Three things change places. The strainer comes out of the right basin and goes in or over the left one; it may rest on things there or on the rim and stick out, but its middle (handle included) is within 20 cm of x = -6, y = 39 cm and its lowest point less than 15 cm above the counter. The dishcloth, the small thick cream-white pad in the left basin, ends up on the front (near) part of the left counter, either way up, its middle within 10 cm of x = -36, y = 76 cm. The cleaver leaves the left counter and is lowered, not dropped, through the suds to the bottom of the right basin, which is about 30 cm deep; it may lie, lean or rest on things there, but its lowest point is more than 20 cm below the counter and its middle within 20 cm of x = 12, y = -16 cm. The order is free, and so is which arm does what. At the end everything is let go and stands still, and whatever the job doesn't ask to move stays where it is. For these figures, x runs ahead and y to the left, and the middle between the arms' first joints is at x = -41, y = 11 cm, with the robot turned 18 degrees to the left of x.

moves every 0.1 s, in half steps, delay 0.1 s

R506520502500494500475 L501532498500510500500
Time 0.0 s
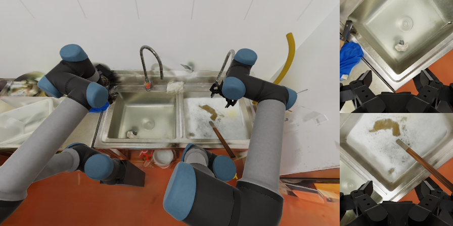C561 R571663358497600499572501430085 L417659360500600502576501435085

R510538502500486500475 L504566495499520497500
R518570503500476500476 L506610491497534497500
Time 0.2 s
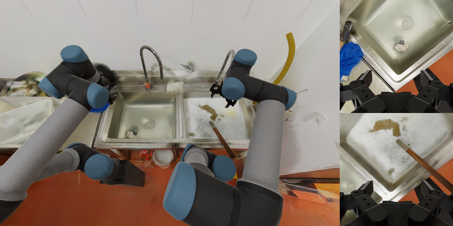C561 R571665358497600499573501432076 L417662360500600502574501433085

R522586505500472500491 L509632489495540496500
R526602504500468500500 L508648486495544496500
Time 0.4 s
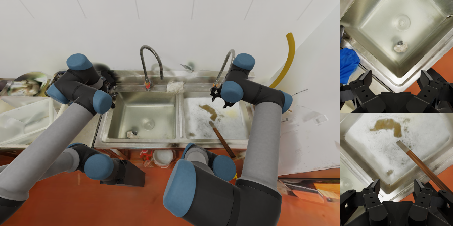C561 R573671359498600499579501438060 L418672359502600502566500425085

R526604504500466500500 L508650486497544497500
R527606502500466500500 L505650487497544497500
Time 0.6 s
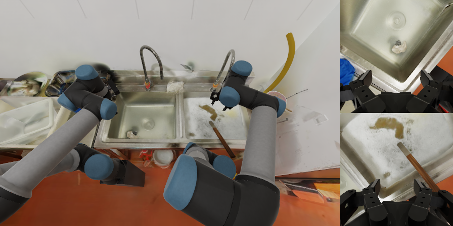C561 R575680360498600499585501447060 L419685358504600500555498416085

R526606504500466500500 L505650487495546496500
R526606504498466499500 L505650487495546496500
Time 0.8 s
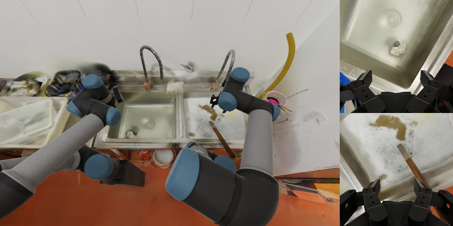C561 R578689360498600500590501456060 L419699358505600499542497409085

R524608503498466499500 L506650485495546496500
R525608502498466499500 L505650487495544496500
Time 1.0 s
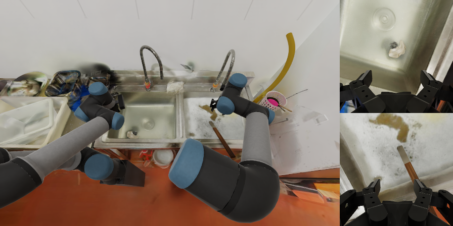C561 R580699361499600500594501467060 L420713357506600497528496404085

R525608502500466500500 L503650486495544496500
R525606502500464500500 L503650488495544496500
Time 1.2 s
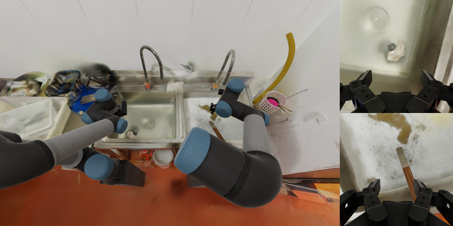C561 R583708362499600500597501477060 L421726356507600495514494401085

R525606502500466500500 L501650487495544496500
R523600501500468500500 L500648489495544496500
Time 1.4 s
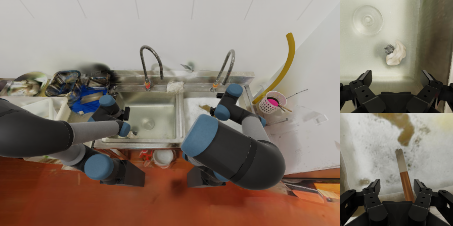C561 R585718363500600500599500489060 L421740356507600493499493400085

R522594500500470500500 L501646487495544496500
R516570498500478500500 L500616489497534497500
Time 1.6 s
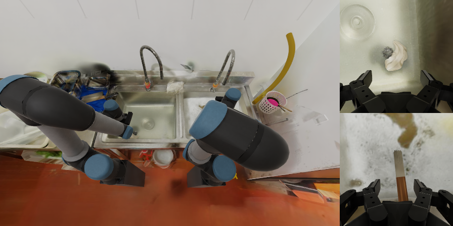C561 R588727363500600501600500499060 L421753355508599491485493401085

R510554497498484499500 L498588488496526498500
R504526495497492501500 L499542493498512499500
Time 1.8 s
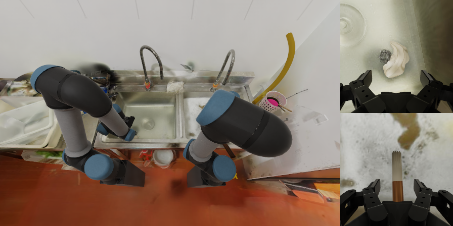C561 R589733364500600501600500506060 L422764355508599490474492404085

R500514496 L498518495498506499500
R498504495
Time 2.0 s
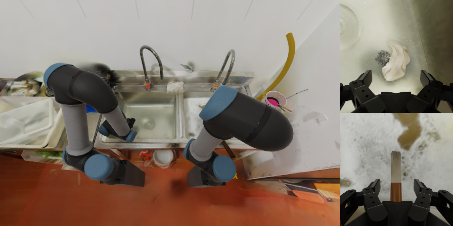C561 R590735364500600500600500508060 L421768354508599489471492405085

R497504497 L500500496
R498502495 L500500496
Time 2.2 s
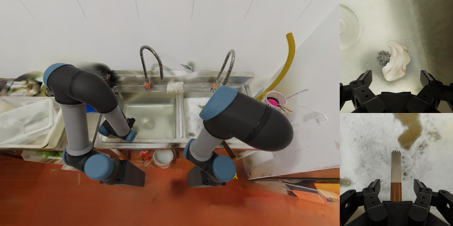C561 R590735363500600500600500509060 L421768354508599489470492405085

R498502495
R497502497
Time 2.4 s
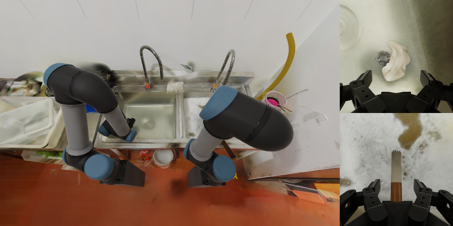C561 R590735363500600500600500509060 L422768354508599489470492405085

hold
hold
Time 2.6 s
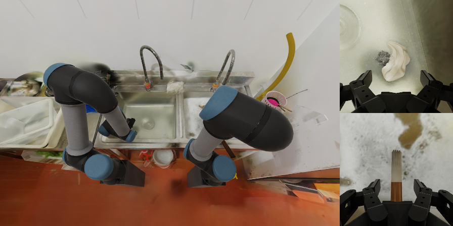C561 R590735363500600500600500509060 L421768354508599489470492405085

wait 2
R499524502 L500522500
R498550504 L500542500
R498570506 L499558497
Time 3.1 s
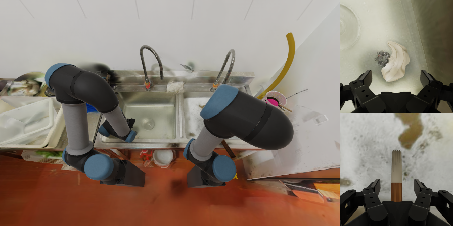C561 R590738363500600500600500509060 L421770354508599489470492405085

R498570506501502498500 L501556498499500502500
R498564504 L500554500
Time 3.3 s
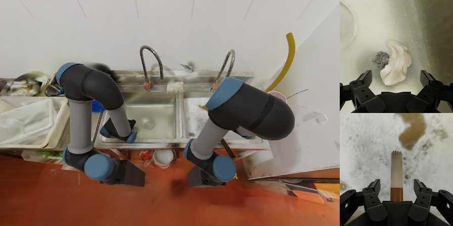C561 R590744364500600500600500508060 L421775354508599489470491405085

R497560501 L499550502
R498552499 L499546502
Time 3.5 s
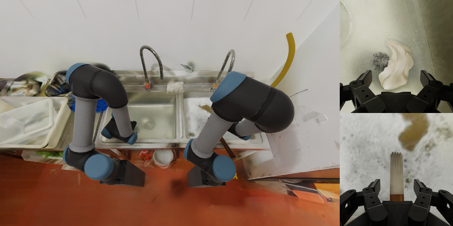C561 R589750364501600500600499508060 L421780354507599488471491405085

R498548499 L500542500
R500528500 L500526500
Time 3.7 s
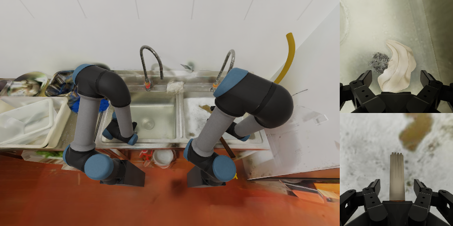C561 R589755364501600500600499508060 L421784354507599488471491405085

R500512500 L500512500
hold
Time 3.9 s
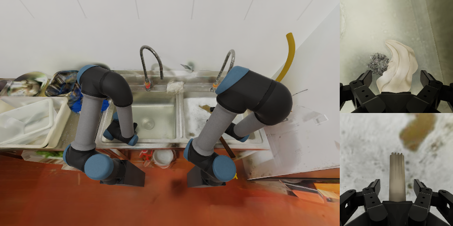C561 R589757364501600500600499508060 L421786353507599488471491405085

hold
R501498503499500502460 L501500503500500500460
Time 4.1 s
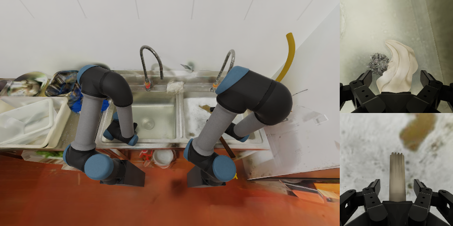C561 R589757364501600500600499508060 L421786353507599488471491405085

R501496503499498502460 L502498505500500500460
R501492503502498501460 L502498505500500500460
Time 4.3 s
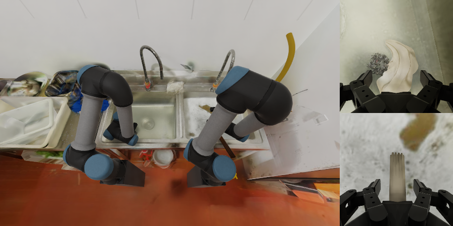C561 R589757364500600500600500508051 L421786354507599488471491405077

R502490501502500501460 L501498503500500500460
R502488501500500500472 L501500503500500500460
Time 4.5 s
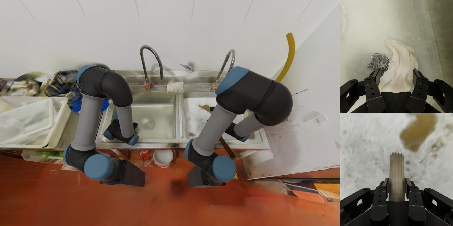C561 R589757364500600500600500508028 L421786354507599488471491405053

R502488501500500500472 L501500503500500500460
R503466493501500498472 L500470500502500501460
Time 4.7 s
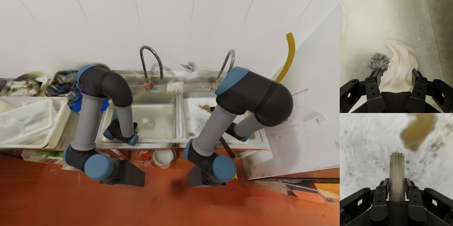C561 R589756364499600500600501508028 L422786354507599488471491405052

R505446483 L500440500502500501460
R508410469503498499490 L500398500
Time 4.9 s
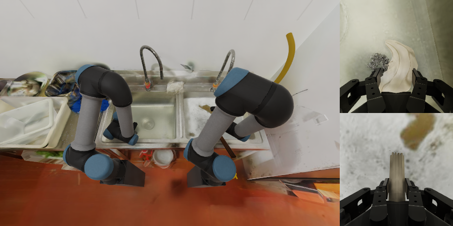C561 R589753363500600500600500508028 L421783354507599488471491405052

R509392461504494502490 L501378503
R514376460507488503490 L499362502
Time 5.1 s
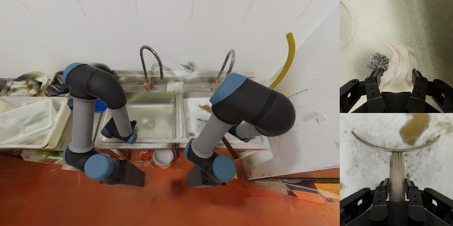C561 R590745360500600500600500509028 L421773354507599489471491405052

R517376464510482502490 L499360502
R521374470512474503490 L496360500
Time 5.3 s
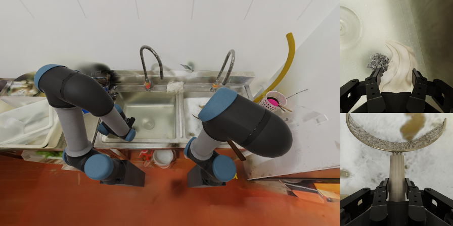C561 R591733356498600502599501513028 L421761354507599489471491405052

R523374475514470503490 L491360501
R526372478516468504490 L487362501
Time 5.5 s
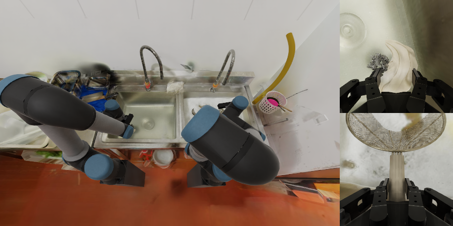C561 R592722353497600505598502522028 L421748354507599488471491405052

R528372479518466503490 L482362501
R526376478516466502490 L475366503
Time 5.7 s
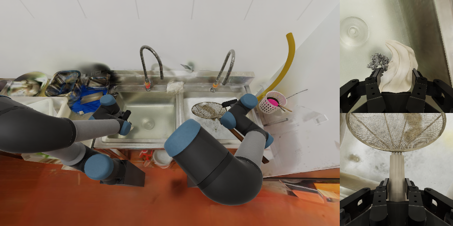C561 R595711351494599510595502532028 L420735354507599488471491405052

R525380480516468504490 L471370503
R519404484512476503490 L475398503
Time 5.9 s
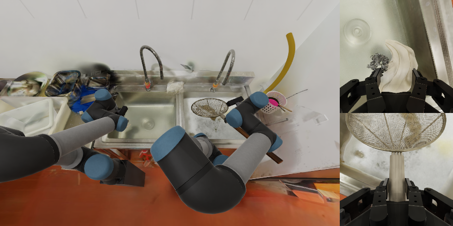C561 R597700349492599514590502543028 L417723354507599488471491405052

R517426490510482502490 L480424502
R509464495506492500490 L488462502
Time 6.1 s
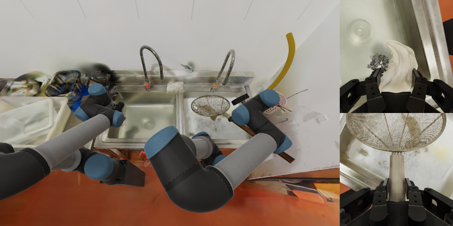C561 R598691347489598517587501549028 L415714354507599489471491405051

R506482500 L495484502
R502496501
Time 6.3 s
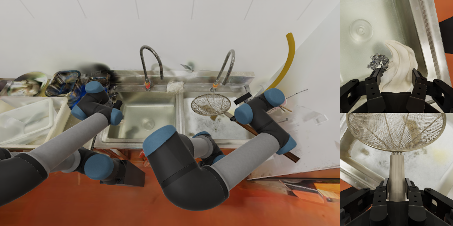C561 R599688346488598518586501552028 L414711354507599489471491405051

R502496501
hold
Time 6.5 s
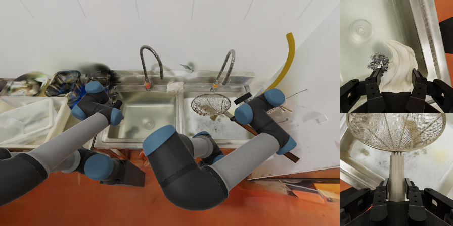C561 R599688347488598518586501552028 L414711354507599489471491405051

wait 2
R468496504500492500490 L482498497500496500490
R432494507500484500490 L466498493501492498490
R386492510501474498490 L440496489501484498490
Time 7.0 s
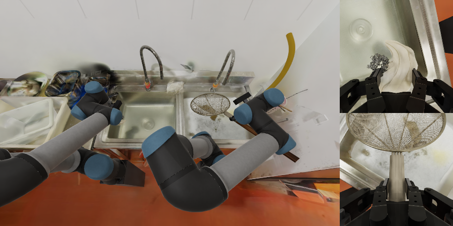C561 R596688347488598518584500554028 L413710354507599489472491404051

R362490511499468497490 L428498486500482500490
R347490511498464499490 L412498482498478499490
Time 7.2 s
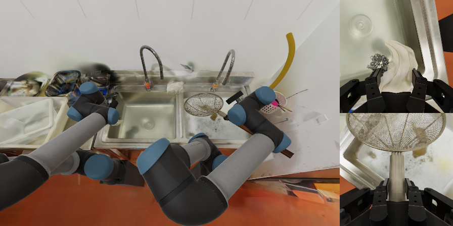C561 R585687348487598517579500561028 L407710353508599490477492403051

R347490511497464501490 L409496480498478499490
R347492509500466500490 L407496479500476500490
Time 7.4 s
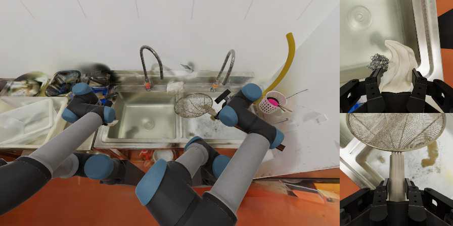C561 R571686349486598515572500570028 L399710351509599490483491402051

R348490512500466500490 L409496480500476500490
R348494514500468500490 L407496479500476500490
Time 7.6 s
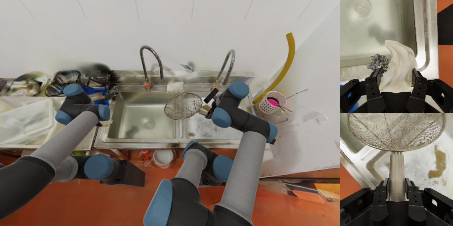C561 R557685350484598513564500577028 L390710349510599490491491401051

R349498516500472500490 L406496481500476500490
R350508519501478498490 L406498481500476500490
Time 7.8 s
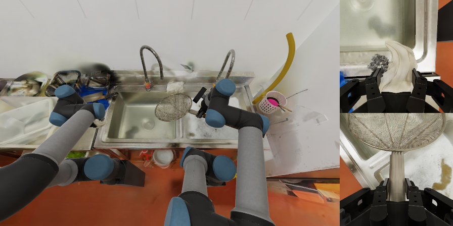C561 R543684352482598512556500583028 L382709347510599491499491400051

R350514523500480500490 L406498481500476500490
R353526527498486499490 L406500481500478500490
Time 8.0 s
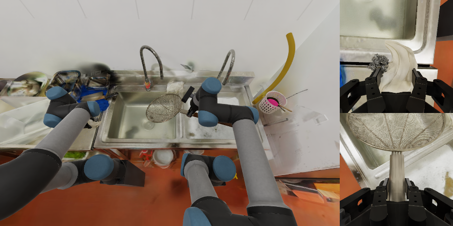C561 R529685353482598511550500587028 L373709346511599492507491401051

R354534529498492499490 L406500481500478500490
R362552531 L409510480501478498490
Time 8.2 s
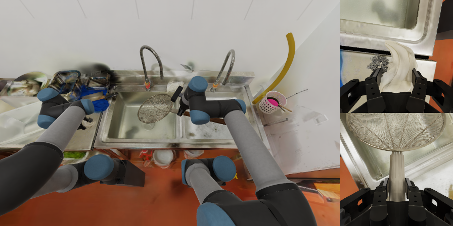C561 R516687356481598509546500589028 L365709344511599493514491401051

R368566533 L412518482501478498490
R389586528 L429534484500484500490
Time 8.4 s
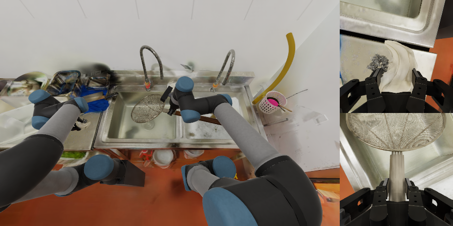C561 R503692359482598509545500589028 L356710342512599494521491403051

R408598525 L443542486498490499490
R434612519 L464554488
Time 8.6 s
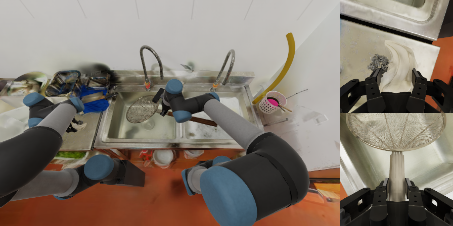C561 R493700362482598509545500589028 L350713341513599494525491404051

R447620513 L474562489
R462626508 L486558492
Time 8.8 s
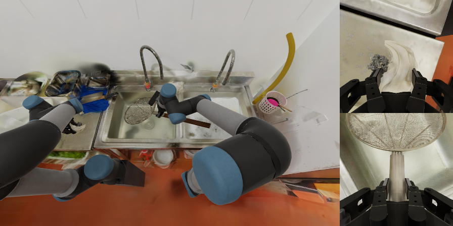C561 R487710364482598509545500589028 L346718340513599494527491404051

R469628507 L488552493
R476626505 L494540493
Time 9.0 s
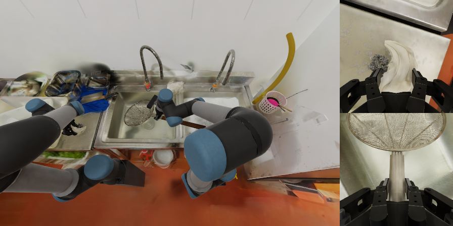C561 R483722365482598510545500589028 L345723339513599494527491404051

R476624505 L498534495
R484598502 L502528496
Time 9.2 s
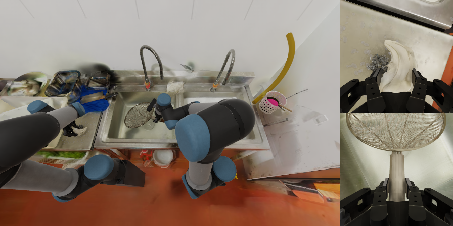C561 R481733366482598510545500589028 L344726339513599494527491404051

R490574498 L501528498
R497550497 L501520498
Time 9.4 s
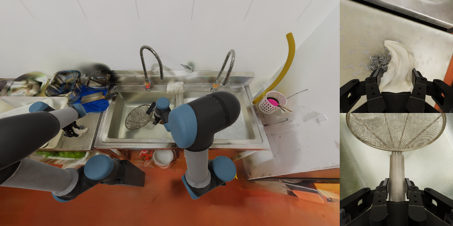C561 R480742366482598509545500589028 L344729339513599494527491404051

R500546496 L502510496
R502528496 L502502496
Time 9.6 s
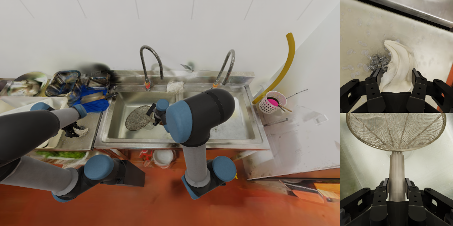C561 R479746366482598509545500589028 L344730339513599494527491404051

R502514496 L502502496
R502504496
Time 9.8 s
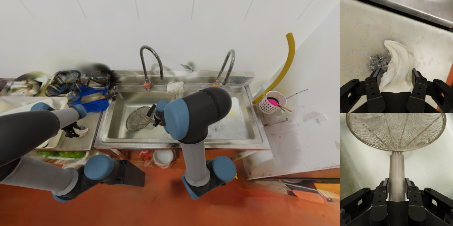C561 R479748366482598509545500589028 L344730339513599494527491404051

R502504496
hold
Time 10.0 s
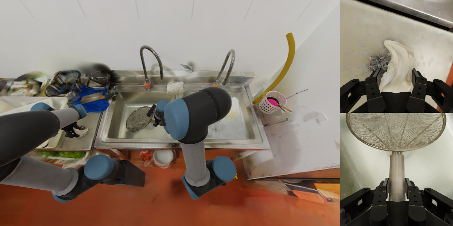C561 R479748366482598509545500589028 L344730339513599494527491404051

hold
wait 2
R500500500500498500527 L500500500500498500534
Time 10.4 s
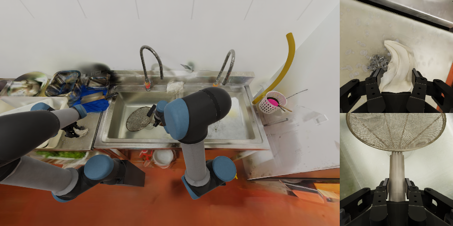C561 R479748366482598509545500589028 L344730339513599494527491404051

R500500500500500500527 L500500500500498500534
R500498500500500500527 L500498500500500500534
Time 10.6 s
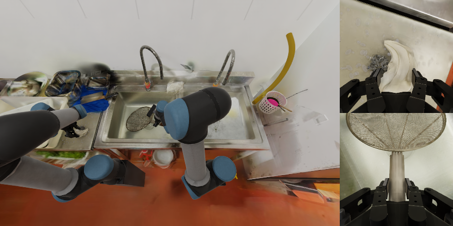C561 R479748366482598509545500589031 L344730338513599494527491404055

R500498500500500500520 L500496500500500500527
R496466498500498500507 L500466500500500500514
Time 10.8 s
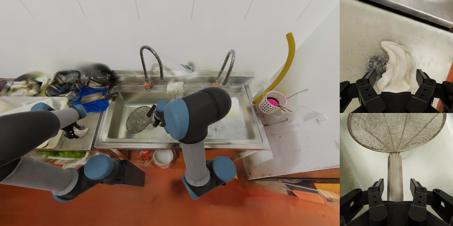C561 R479748366482598509545500589051 L344730338513599494527491404077

R494432500 L499438502
R482388501 L498408504
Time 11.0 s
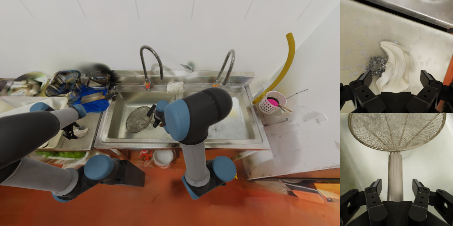C561 R479745366482598509545500589055 L345727338514599494527490404085

R472368506502496501500 L498400504
R438370509504484502500 L499392502
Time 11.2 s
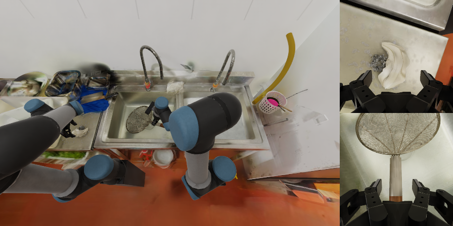C561 R478736365482598509544500590055 L345719338514599494527490404085

R410386513504474502500 L499394502
R377424517503464503500 L499408502
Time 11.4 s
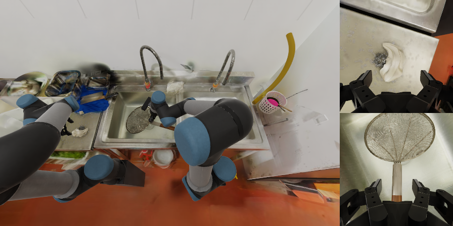C561 R472724366481598508540500592055 L345710338514599494527490404085

R363450518503458503500 L498422504
R354474519503454503500 L498456504
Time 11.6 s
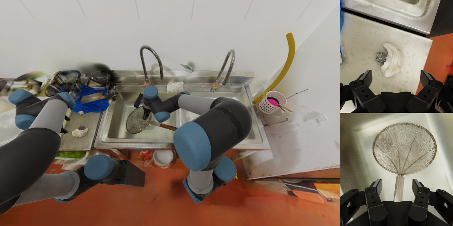C561 R460718368480598507529499596055 L345702338514599494527490404085

R355480517504454502500 L498480504
R354484519504454502500 L499496502
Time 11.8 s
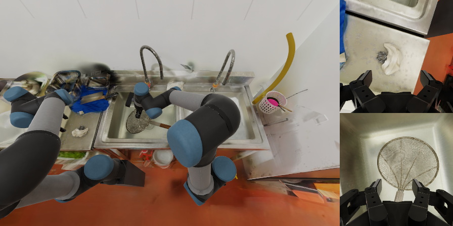C561 R447715370478597505514498599055 L345698338513599494527490404085

R355486517504454502500
R356486519501456503500
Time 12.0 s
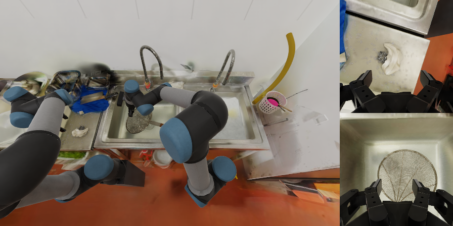C561 R434714371477597503500497600055 L345698338513599494527490404085

R355486521501456503500
R364490538502460501500
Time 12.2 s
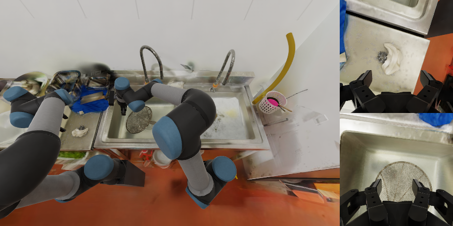C561 R420713373476597500486496599055 L344698338513599494527490404085

R373494552504464502500
R396500570502476501500
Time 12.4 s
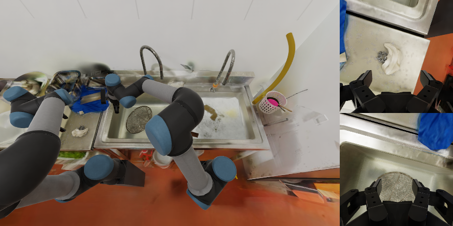C561 R408712377476597498473495596055 L344698338513599494527491404085

R412504579500484500500
R432508589500492500500
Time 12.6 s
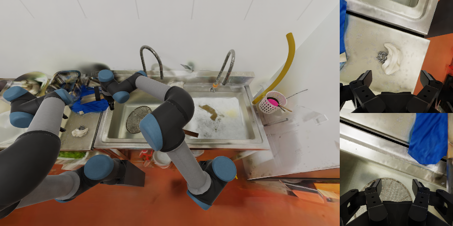C561 R398712383476597497466495594055 L344698338513599494527491404085

R443510598
R452512603
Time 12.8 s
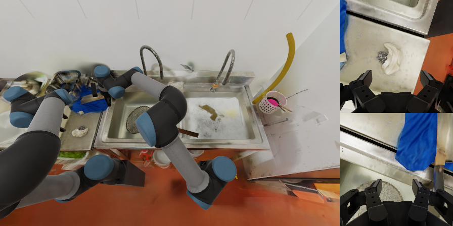C561 R392712391476597496464494593055 L344698338513599494527491404085

R455512607
R463512591
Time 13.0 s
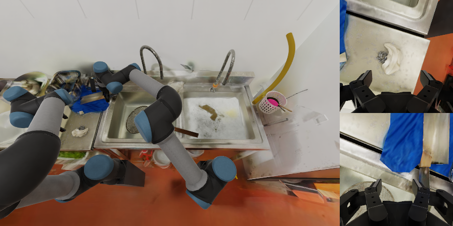C561 R387713401476597497464494593055 L344697338513599494527491404085

R472510575
R485506542
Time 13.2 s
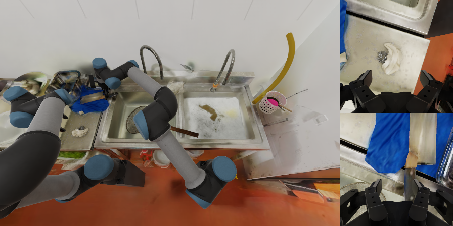C561 R383714409476597497464494593055 L344697338513599494527491404085

R496504520
R503502503
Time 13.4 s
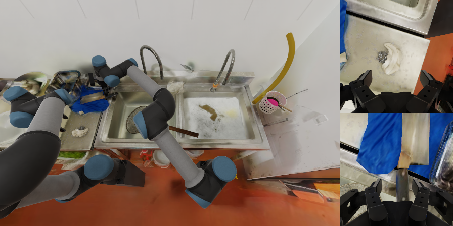C561 R382714412476597497464494593055 L344697338513599494527491404085

R503500503
R503500503
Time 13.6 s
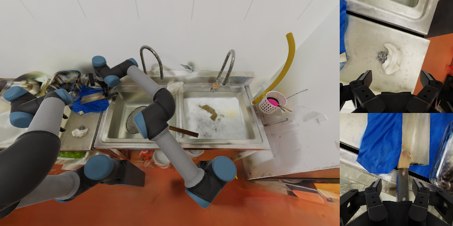C561 R382715412476597496464494593055 L344697338513599494527491404085

R503500503
hold
hold
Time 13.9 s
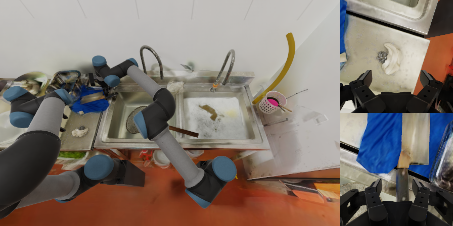C561 R382715413476597496464494593055 L344697338513599494527491404085

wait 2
R493520508498498499495
R484538513496498498495
R479552515
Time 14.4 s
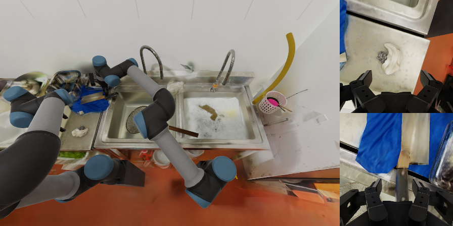C561 R381716413476597496463495593052 L344697338513599494527491404085

R481552514
R488546508
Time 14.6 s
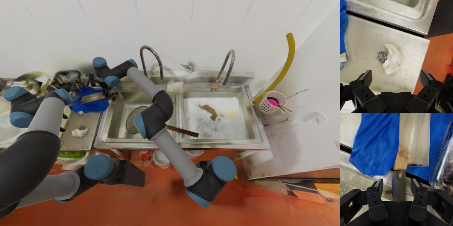C561 R379721415476597495463496593050 L344697338513599494527491404085

R492542503498500499500
R496536498
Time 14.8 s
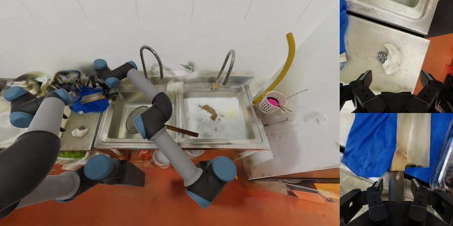C561 R378725416476597494463496593050 L344697338513599494527491404085

R496536498
R499522497
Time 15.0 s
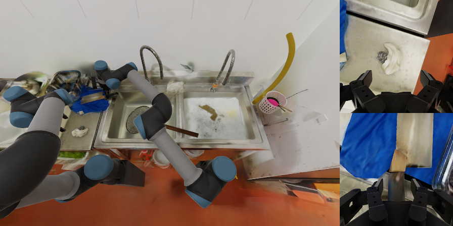C561 R378728416476597494463497593050 L344697338513599494527491404085

R499512497
R499504497
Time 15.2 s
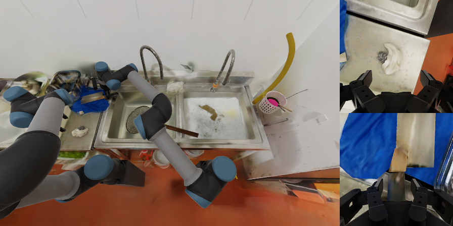C561 R378730416477597494463497593050 L344697338513599494527491404085

hold
hold
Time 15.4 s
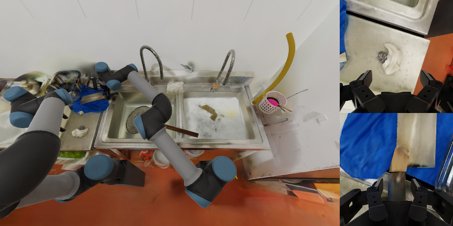C561 R378731416477597494463497593050 L344697338513599494527491404085

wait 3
R495502496500502500460
R493504495502502501460
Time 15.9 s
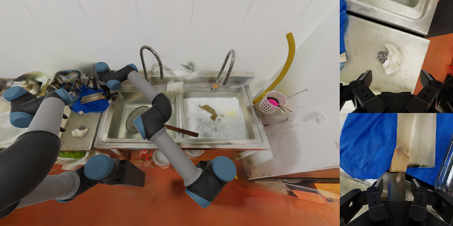C561 R378731416477597494463497593049 L344697338513599494527491404085

R493504495502502501460
R497502497500500500467
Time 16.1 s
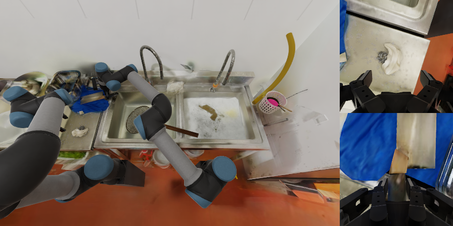C561 R378731415476597494464496593032 L344697338513599494527491404085

R503474493500500500469
R509450489500500500469
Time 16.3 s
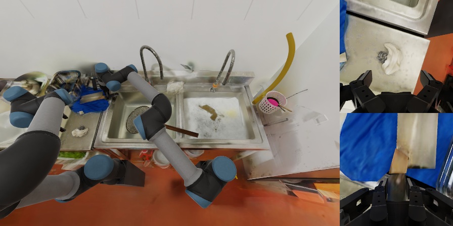C561 R377731415476597494464497593031 L344697338513599494527491404085

R519420480500500500469
R523404475
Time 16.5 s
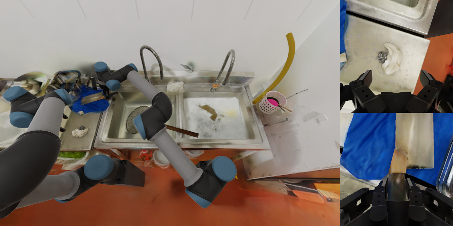C561 R379727414477597494464497593031 L344697338513599494527491404085

R543406453
R555416438
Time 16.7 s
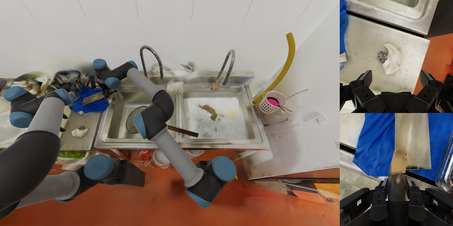C561 R381720411477597493464498593030 L344697338513599494527491404085

R573430415
R579436407
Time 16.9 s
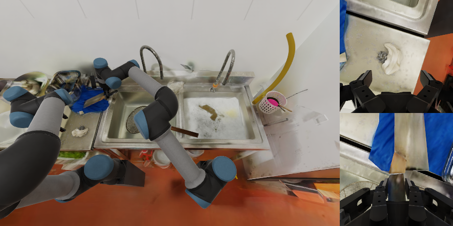C561 R387714404477597493464498593028 L344697338513599494527491404085

R589444398503500503472
R592446401503500503473
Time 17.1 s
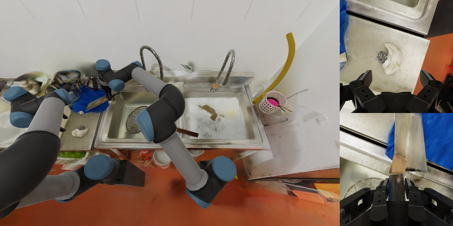C561 R395710395477597493464498593027 L344697338513599494527491404085

R602452414501500503473
R611456424
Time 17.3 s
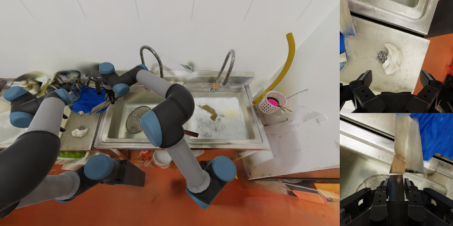C561 R404706386477597494464497593026 L344697338513599494527491404085

R622462439502500501475
R625466447504500502478
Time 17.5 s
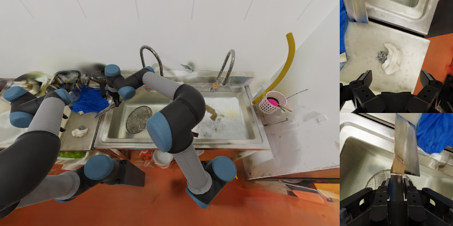C561 R415703379477597493464498593023 L344697338513599494527491404085

R618470459504500502478
R606474463501500503478
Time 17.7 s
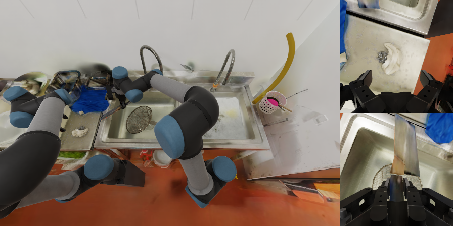C561 R426701374477597494464497593023 L344697338513599494527491404085

R579478476
R559482483
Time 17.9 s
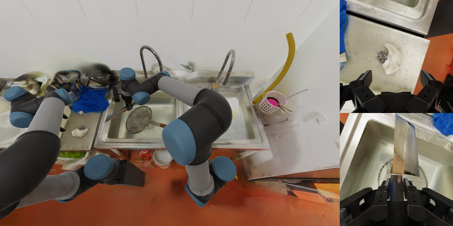C561 R435700370476597494464497593023 L344697338513599494527491404085

R528486494
R512490498
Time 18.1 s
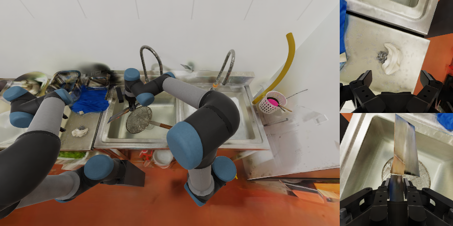C561 R440699369476597493464497593023 L344697338513599494527491404085

R498492504
R498492504
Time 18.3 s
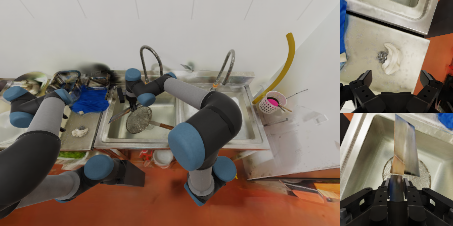C561 R441699368476597494464497593023 L344697338513599494527491404085

R499494502
R499494502
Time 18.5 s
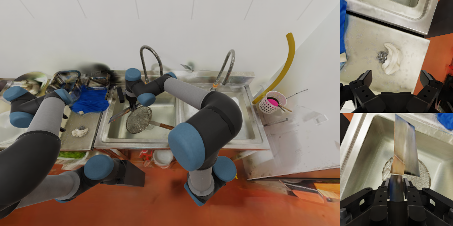C561 R441698369476597494464497593023 L344697338513599494527491404085

R499496502
hold
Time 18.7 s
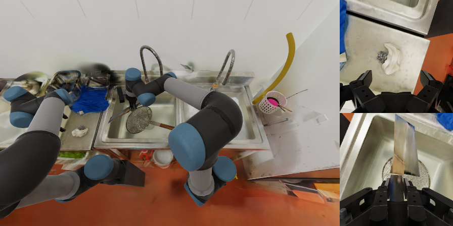C561 R441698369476597494464497593023 L344697338513599494527491404085

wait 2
R522490500502502494490
R543480500502502490490
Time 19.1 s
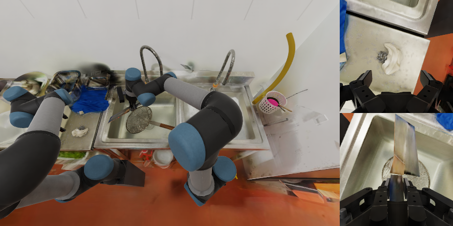C561 R441698369476597494464497593023 L344697338513599494527491404085

R571470501503504482490
R584466500504506480490
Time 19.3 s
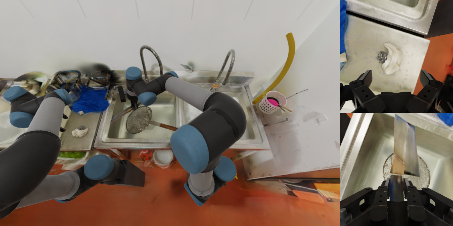C561 R446695369480598495465497594023 L344697338513599494527491404085

R596462498505508476490
R598460499505506478490
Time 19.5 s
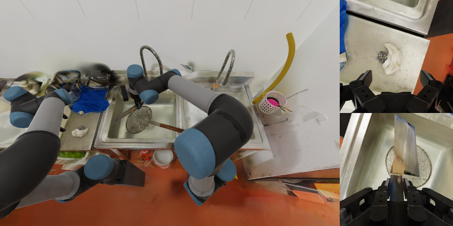C561 R453692369486599497466498594023 L344697338513599494527491404085

R598462499503506477490
R600464498503506477490
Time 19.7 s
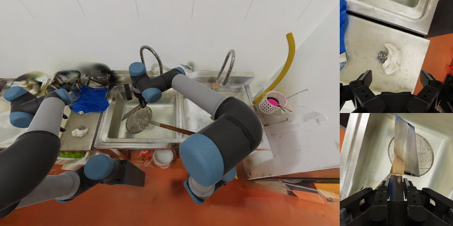C561 R462688369493600499468499595023 L344697338513599494527491404085

R600468498503506477490
R603470496504506480490
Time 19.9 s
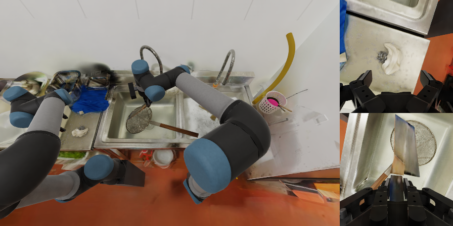C561 R471684369500600500470500595023 L344697338513599494527491404085

R603476496502504484490
R605480495502504486490
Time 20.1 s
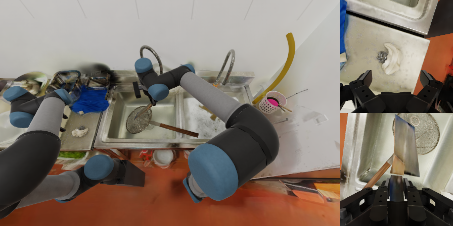C561 R480681369506600501472500596023 L344697338513599494527491404085

R609484497501504487490
R614486496501504487490
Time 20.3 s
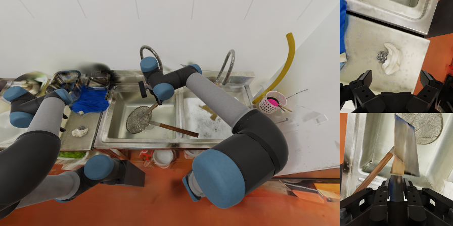C561 R490679369510599502473501596023 L344697338513599494527491404085

R616492495500502489490
R616496495501502492490
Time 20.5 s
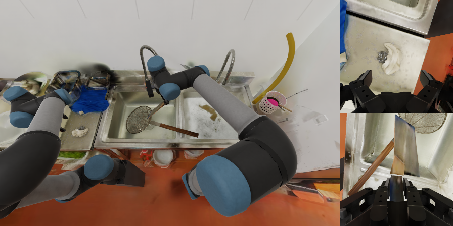C561 R500678369514599502474501597023 L344697338513599494527491404085

R617500494
R616502495
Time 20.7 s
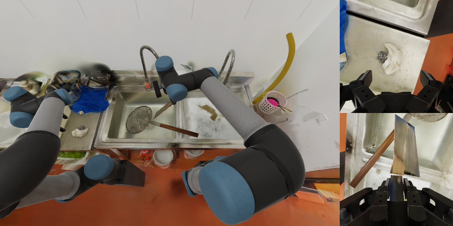C561 R511677369516599503474501597023 L344697338513599494527491404085

R616504495497500497490
R616504495
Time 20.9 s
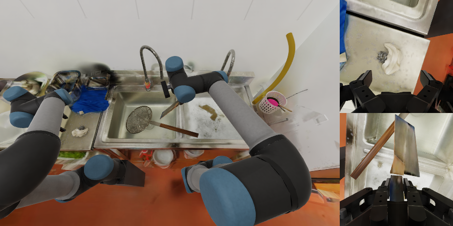C561 R522677368516599503475501597023 L344697338513599494527491404085

R616502495500502496490
R614502495
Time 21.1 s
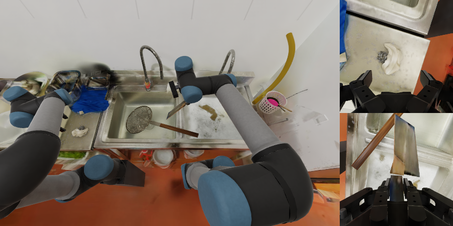C561 R532677368517599502475502597023 L344697338513599494527491404085

R614502495
R614504495499500497490
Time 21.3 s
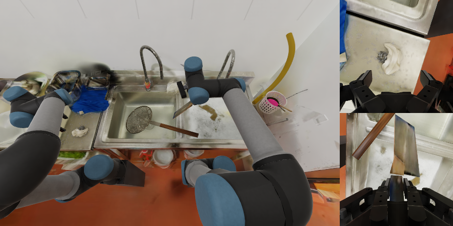C561 R543677368518598503476502597023 L344697338513599494527491404085

R616506495
R614508496497502497490
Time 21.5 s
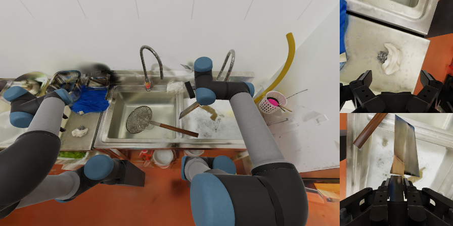C561 R553677367518598503476502597023 L344697338513599494527491404085

R614518496497500497490
R611528498
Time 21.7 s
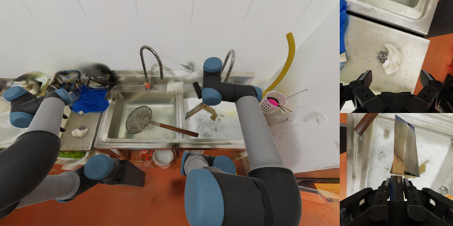C561 R564677367519598502476502597023 L344697338513599494527491404085

R602546498499498497490
R593556499501496498490
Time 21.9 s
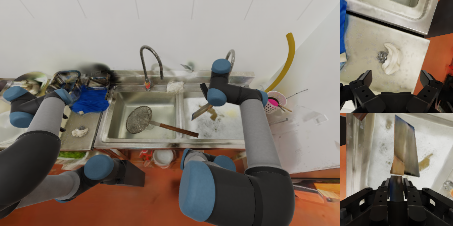C561 R574680367520598502476503597023 L344697338513599494527491404085

R574570500
R562576501498494499490
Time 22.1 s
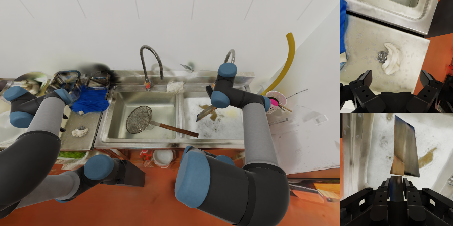C561 R582685367521598503474502597022 L344697338513599494527491404085

R544586503498494499490
R535592504498492499490
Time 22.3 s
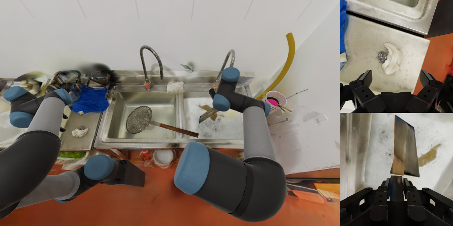C561 R588691368521598504473502596022 L344697338513599494527491404085

R523592503498492499490
R516588502497494501490
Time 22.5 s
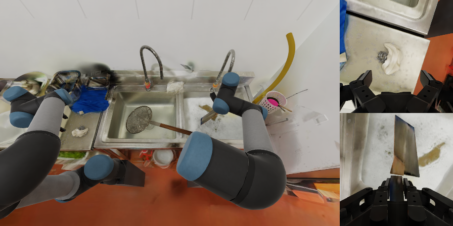C561 R591699368521598504470502595022 L344697338513599494527491404085

R508570501497494501490
R504558500
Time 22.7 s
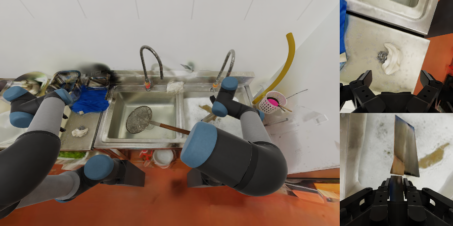C561 R592706369521598505468502595022 L344697338513599494527491404085

R501532498
R499518497
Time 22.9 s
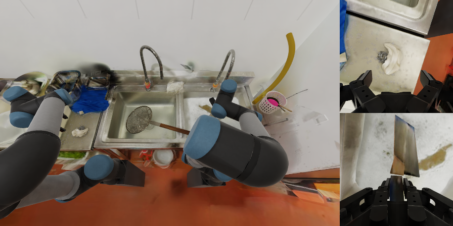C561 R593711369521598505467502594022 L344697338513599494527491404085

R497506497
R499506497
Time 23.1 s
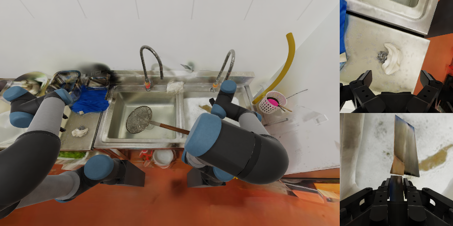C561 R593711369521598505467503594023 L344697338513599494527491404085

R499506497
R499506497
R499504497
hold
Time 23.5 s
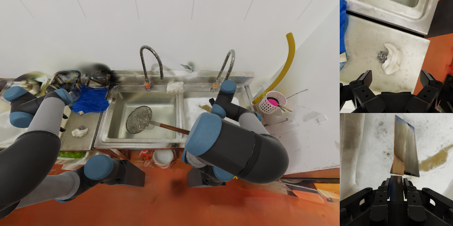C561 R593712369521598504467503594022 L344697338513599494527491404085

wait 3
R497524501500496500490
R496548505499492502490
R493576508498488504490
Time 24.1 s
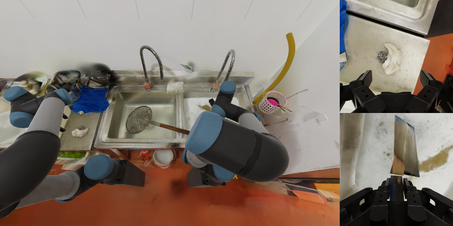C561 R592714369521598504466503594022 L344697338513599494527491404085

R492586510498486506490
R493594508498484506490
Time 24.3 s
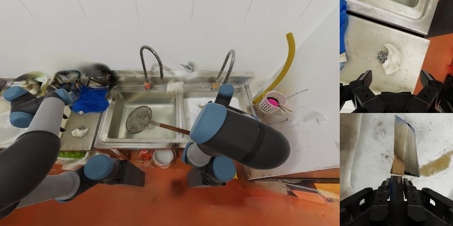C561 R592721370519598505462503593022 L344697338513599494527491404085

R493594508498484506490
R492596510497484507490
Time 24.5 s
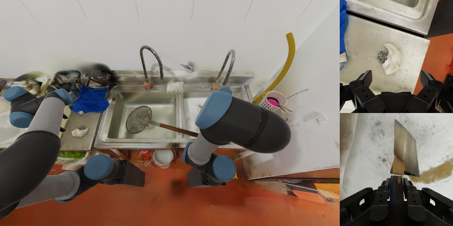C561 R591730371518598505458503590022 L344697338513599494527491404085

R491596511498484510490
R492592514497484514490
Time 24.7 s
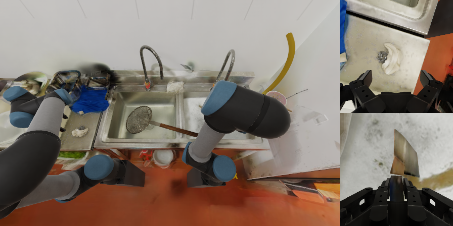C561 R590739372515599505453503588022 L344697338513599494527491404085

R492588514495482517490
R492582519491482522490
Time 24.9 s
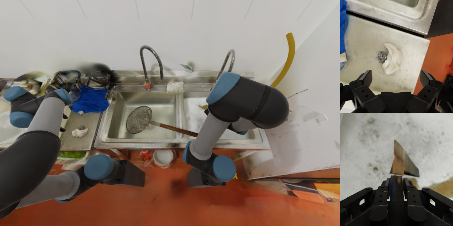C561 R589747373510599504448502585022 L344697338513599494527491404085

R494578521490482524490
R495572524489482528490
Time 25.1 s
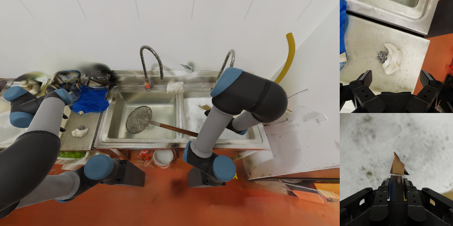C561 R588755374503600502443500582022 L344697338513599494527491404085

R493570523489480528490
R494568526488482530490
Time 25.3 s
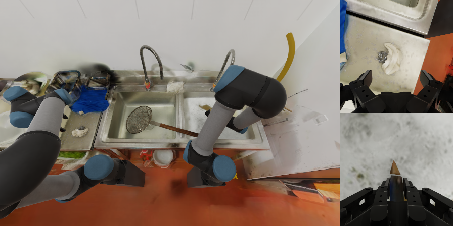C561 R588762376494600498438498579022 L344697338513599494527491404085

R494570526488482530490
R499564523487484527490
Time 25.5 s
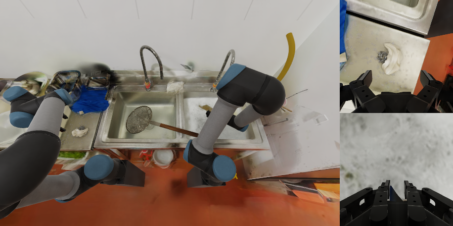C561 R587768379485599493434495575022 L344697338513599494527491404085

R498556521488486523490
R501550518490488520490
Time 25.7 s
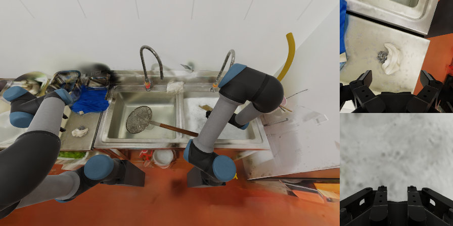C561 R586774381477597488430492571022 L344697338513599494527491404085

R501550518490490520490
R504550517491490518490
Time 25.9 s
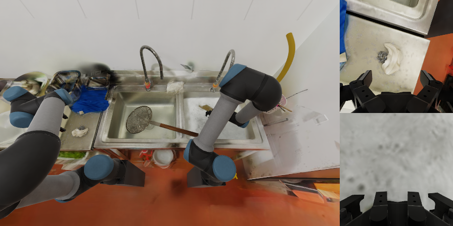C561 R586779382472595484428490569022 L344697338513599494527491404085

R503550519491490518490
R503550519491488518490
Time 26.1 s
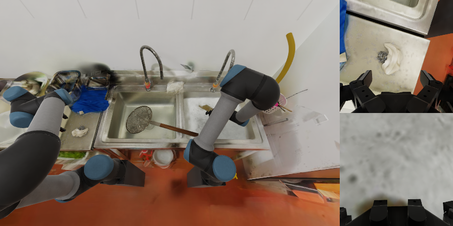C561 R586783384467592480426489567022 L344697338513599494527491404085

R503550519490488520490
R504546517491490518490
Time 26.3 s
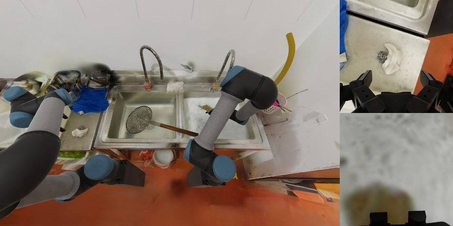C561 R587788385463590476425486564022 L344697338513599494527491404085

R503542514491492516490
R503524508494496509490
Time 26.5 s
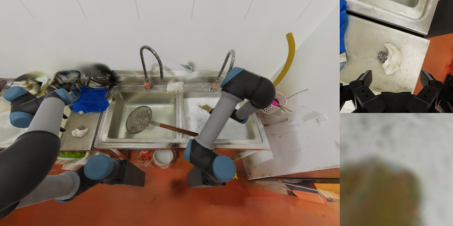C561 R587792387459587472423484562022 L344697338513599494527491404085

R501510503
hold
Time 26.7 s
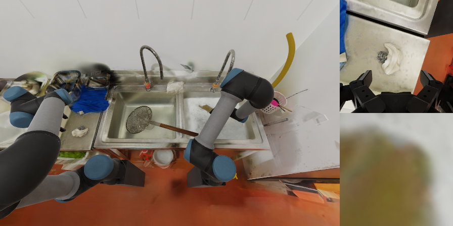C561 R587794388457585470423483561022 L344697338513599494527491404085

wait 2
R502502501
R502504501
R502506501
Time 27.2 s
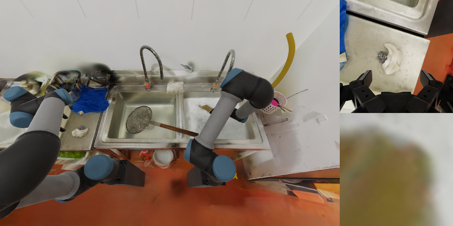C561 R587794388457585470423483562022 L344697338513599494527491404085

R500506500
R500506500
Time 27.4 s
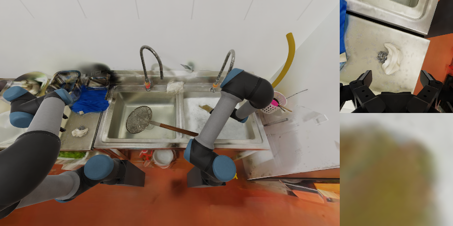C561 R587795388457585470423483562022 L344697338513599494527491404085

R500506500
R500506500
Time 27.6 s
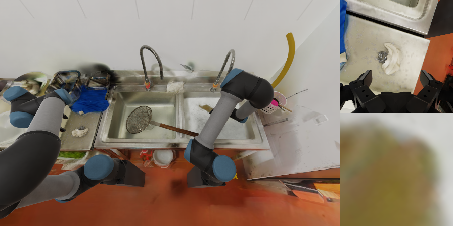C561 R587795387457585470423483562022 L344697338513599494527491404085

R502504501
R501504503
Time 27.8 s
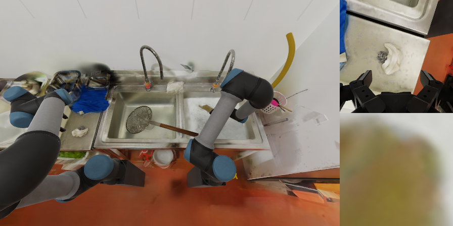C561 R587796387457585470423483562022 L344697338513599494527491404085

R501506503
R500508500
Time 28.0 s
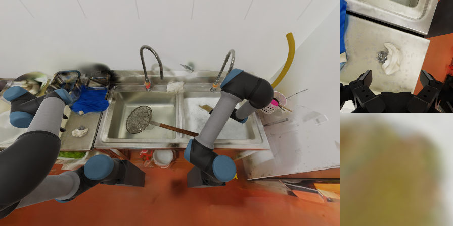C561 R587796388457585470423483562022 L344697338513599494527491404085

R500508500
R500506500
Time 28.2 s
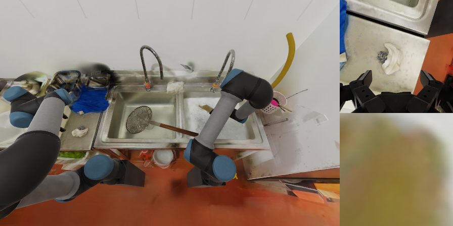C561 R587796388457585470423483562022 L344697338513599494527491404085

R500506500
R500504500
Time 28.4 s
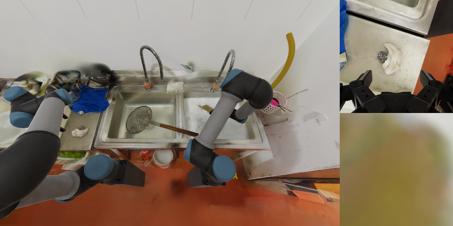C561 R587797388457585470423483562022 L344697338513599494527491404085

hold
hold
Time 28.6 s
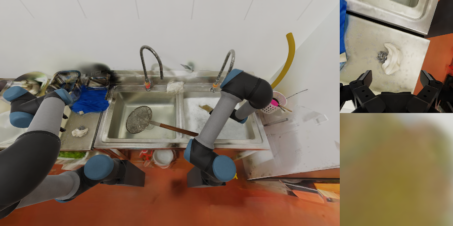C561 R587797388457585470423483562022 L344697338513599494527491404085

hold
R500500500500500500538
R500500500500500500538
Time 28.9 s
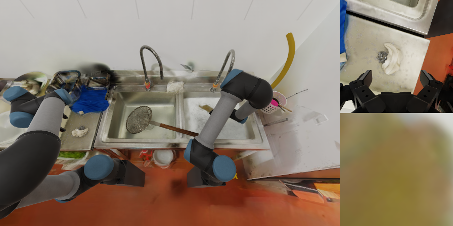C561 R587797388457585470423483562022 L344697338513599494527491404085

R500498500500500500538
R500498500500500500528
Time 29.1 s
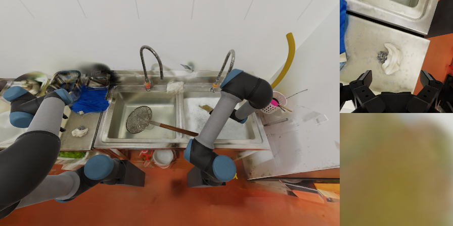C561 R587797388457585470423483562038 L344697338513599494527491404085

R500462500500500500516
R500426500
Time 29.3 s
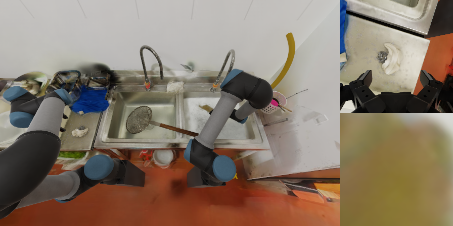C561 R587797387457585470423483562058 L344697338513599494527491404085

R503380497
R507358494
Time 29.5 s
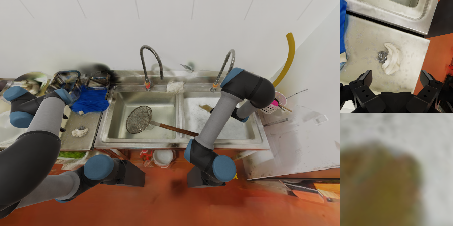C561 R587789387457585469423483562060 L344697338513599494527491404085

R516344483
R523346475
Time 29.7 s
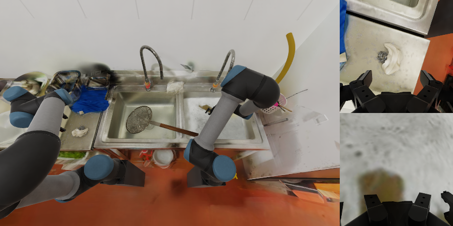C561 R588776387457585469423483562060 L344697338513599494527491404085

R532350463
R535352460
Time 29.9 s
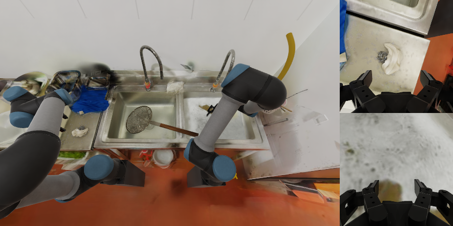C561 R590762384457585470423483562060 L344697338513599494527491404085

R537354457
R535356456
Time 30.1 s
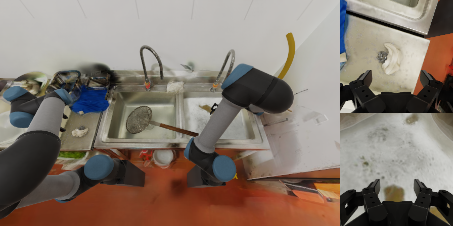C561 R593749380457585470423483562060 L344697338513599494527491404085

R528384464
R522412472
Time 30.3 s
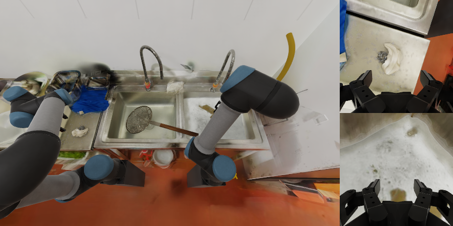C561 R596736377457585470423483562060 L344697338513599494527491404085

R512456487
R507478494
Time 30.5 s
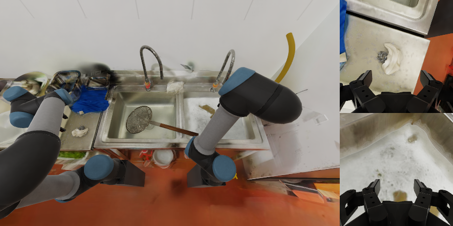C561 R598729374457585470423483562060 L344697338513599494527491404085

R502496501
hold
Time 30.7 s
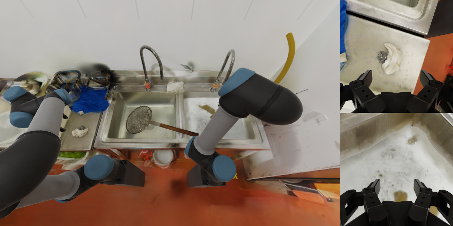C561 R598728374457585470423483562060 L344697338513599494527491404085

hold
hold
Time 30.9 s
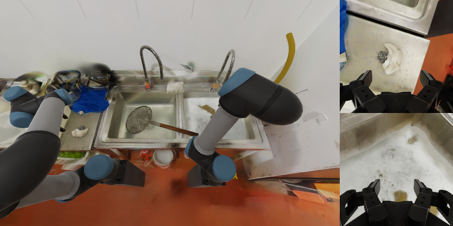C561 R598728374457585470423483562060 L344697338513599494527491404085

hold
hold
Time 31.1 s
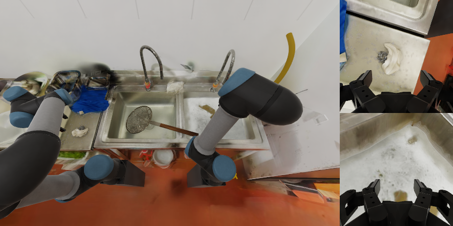C561 R598728374457585470423483562060 L344697338513599494527491404085

hold
hold
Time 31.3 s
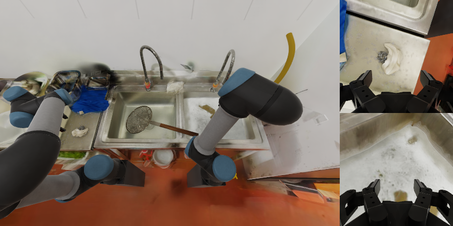C561 R598728374457585470423483562060 L344697338513599494527491404085

hold
hold
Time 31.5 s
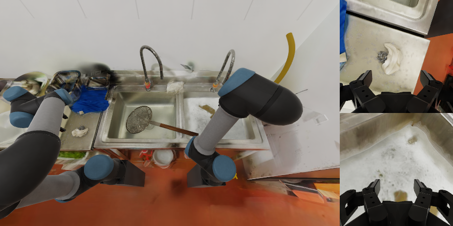C561 R598728374457585470423483562060 L344697338513599494527491404085

hold
hold
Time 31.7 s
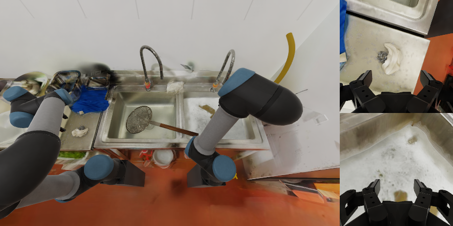C561 R598728374457585470423483562060 L344697338513599494527491404085

done
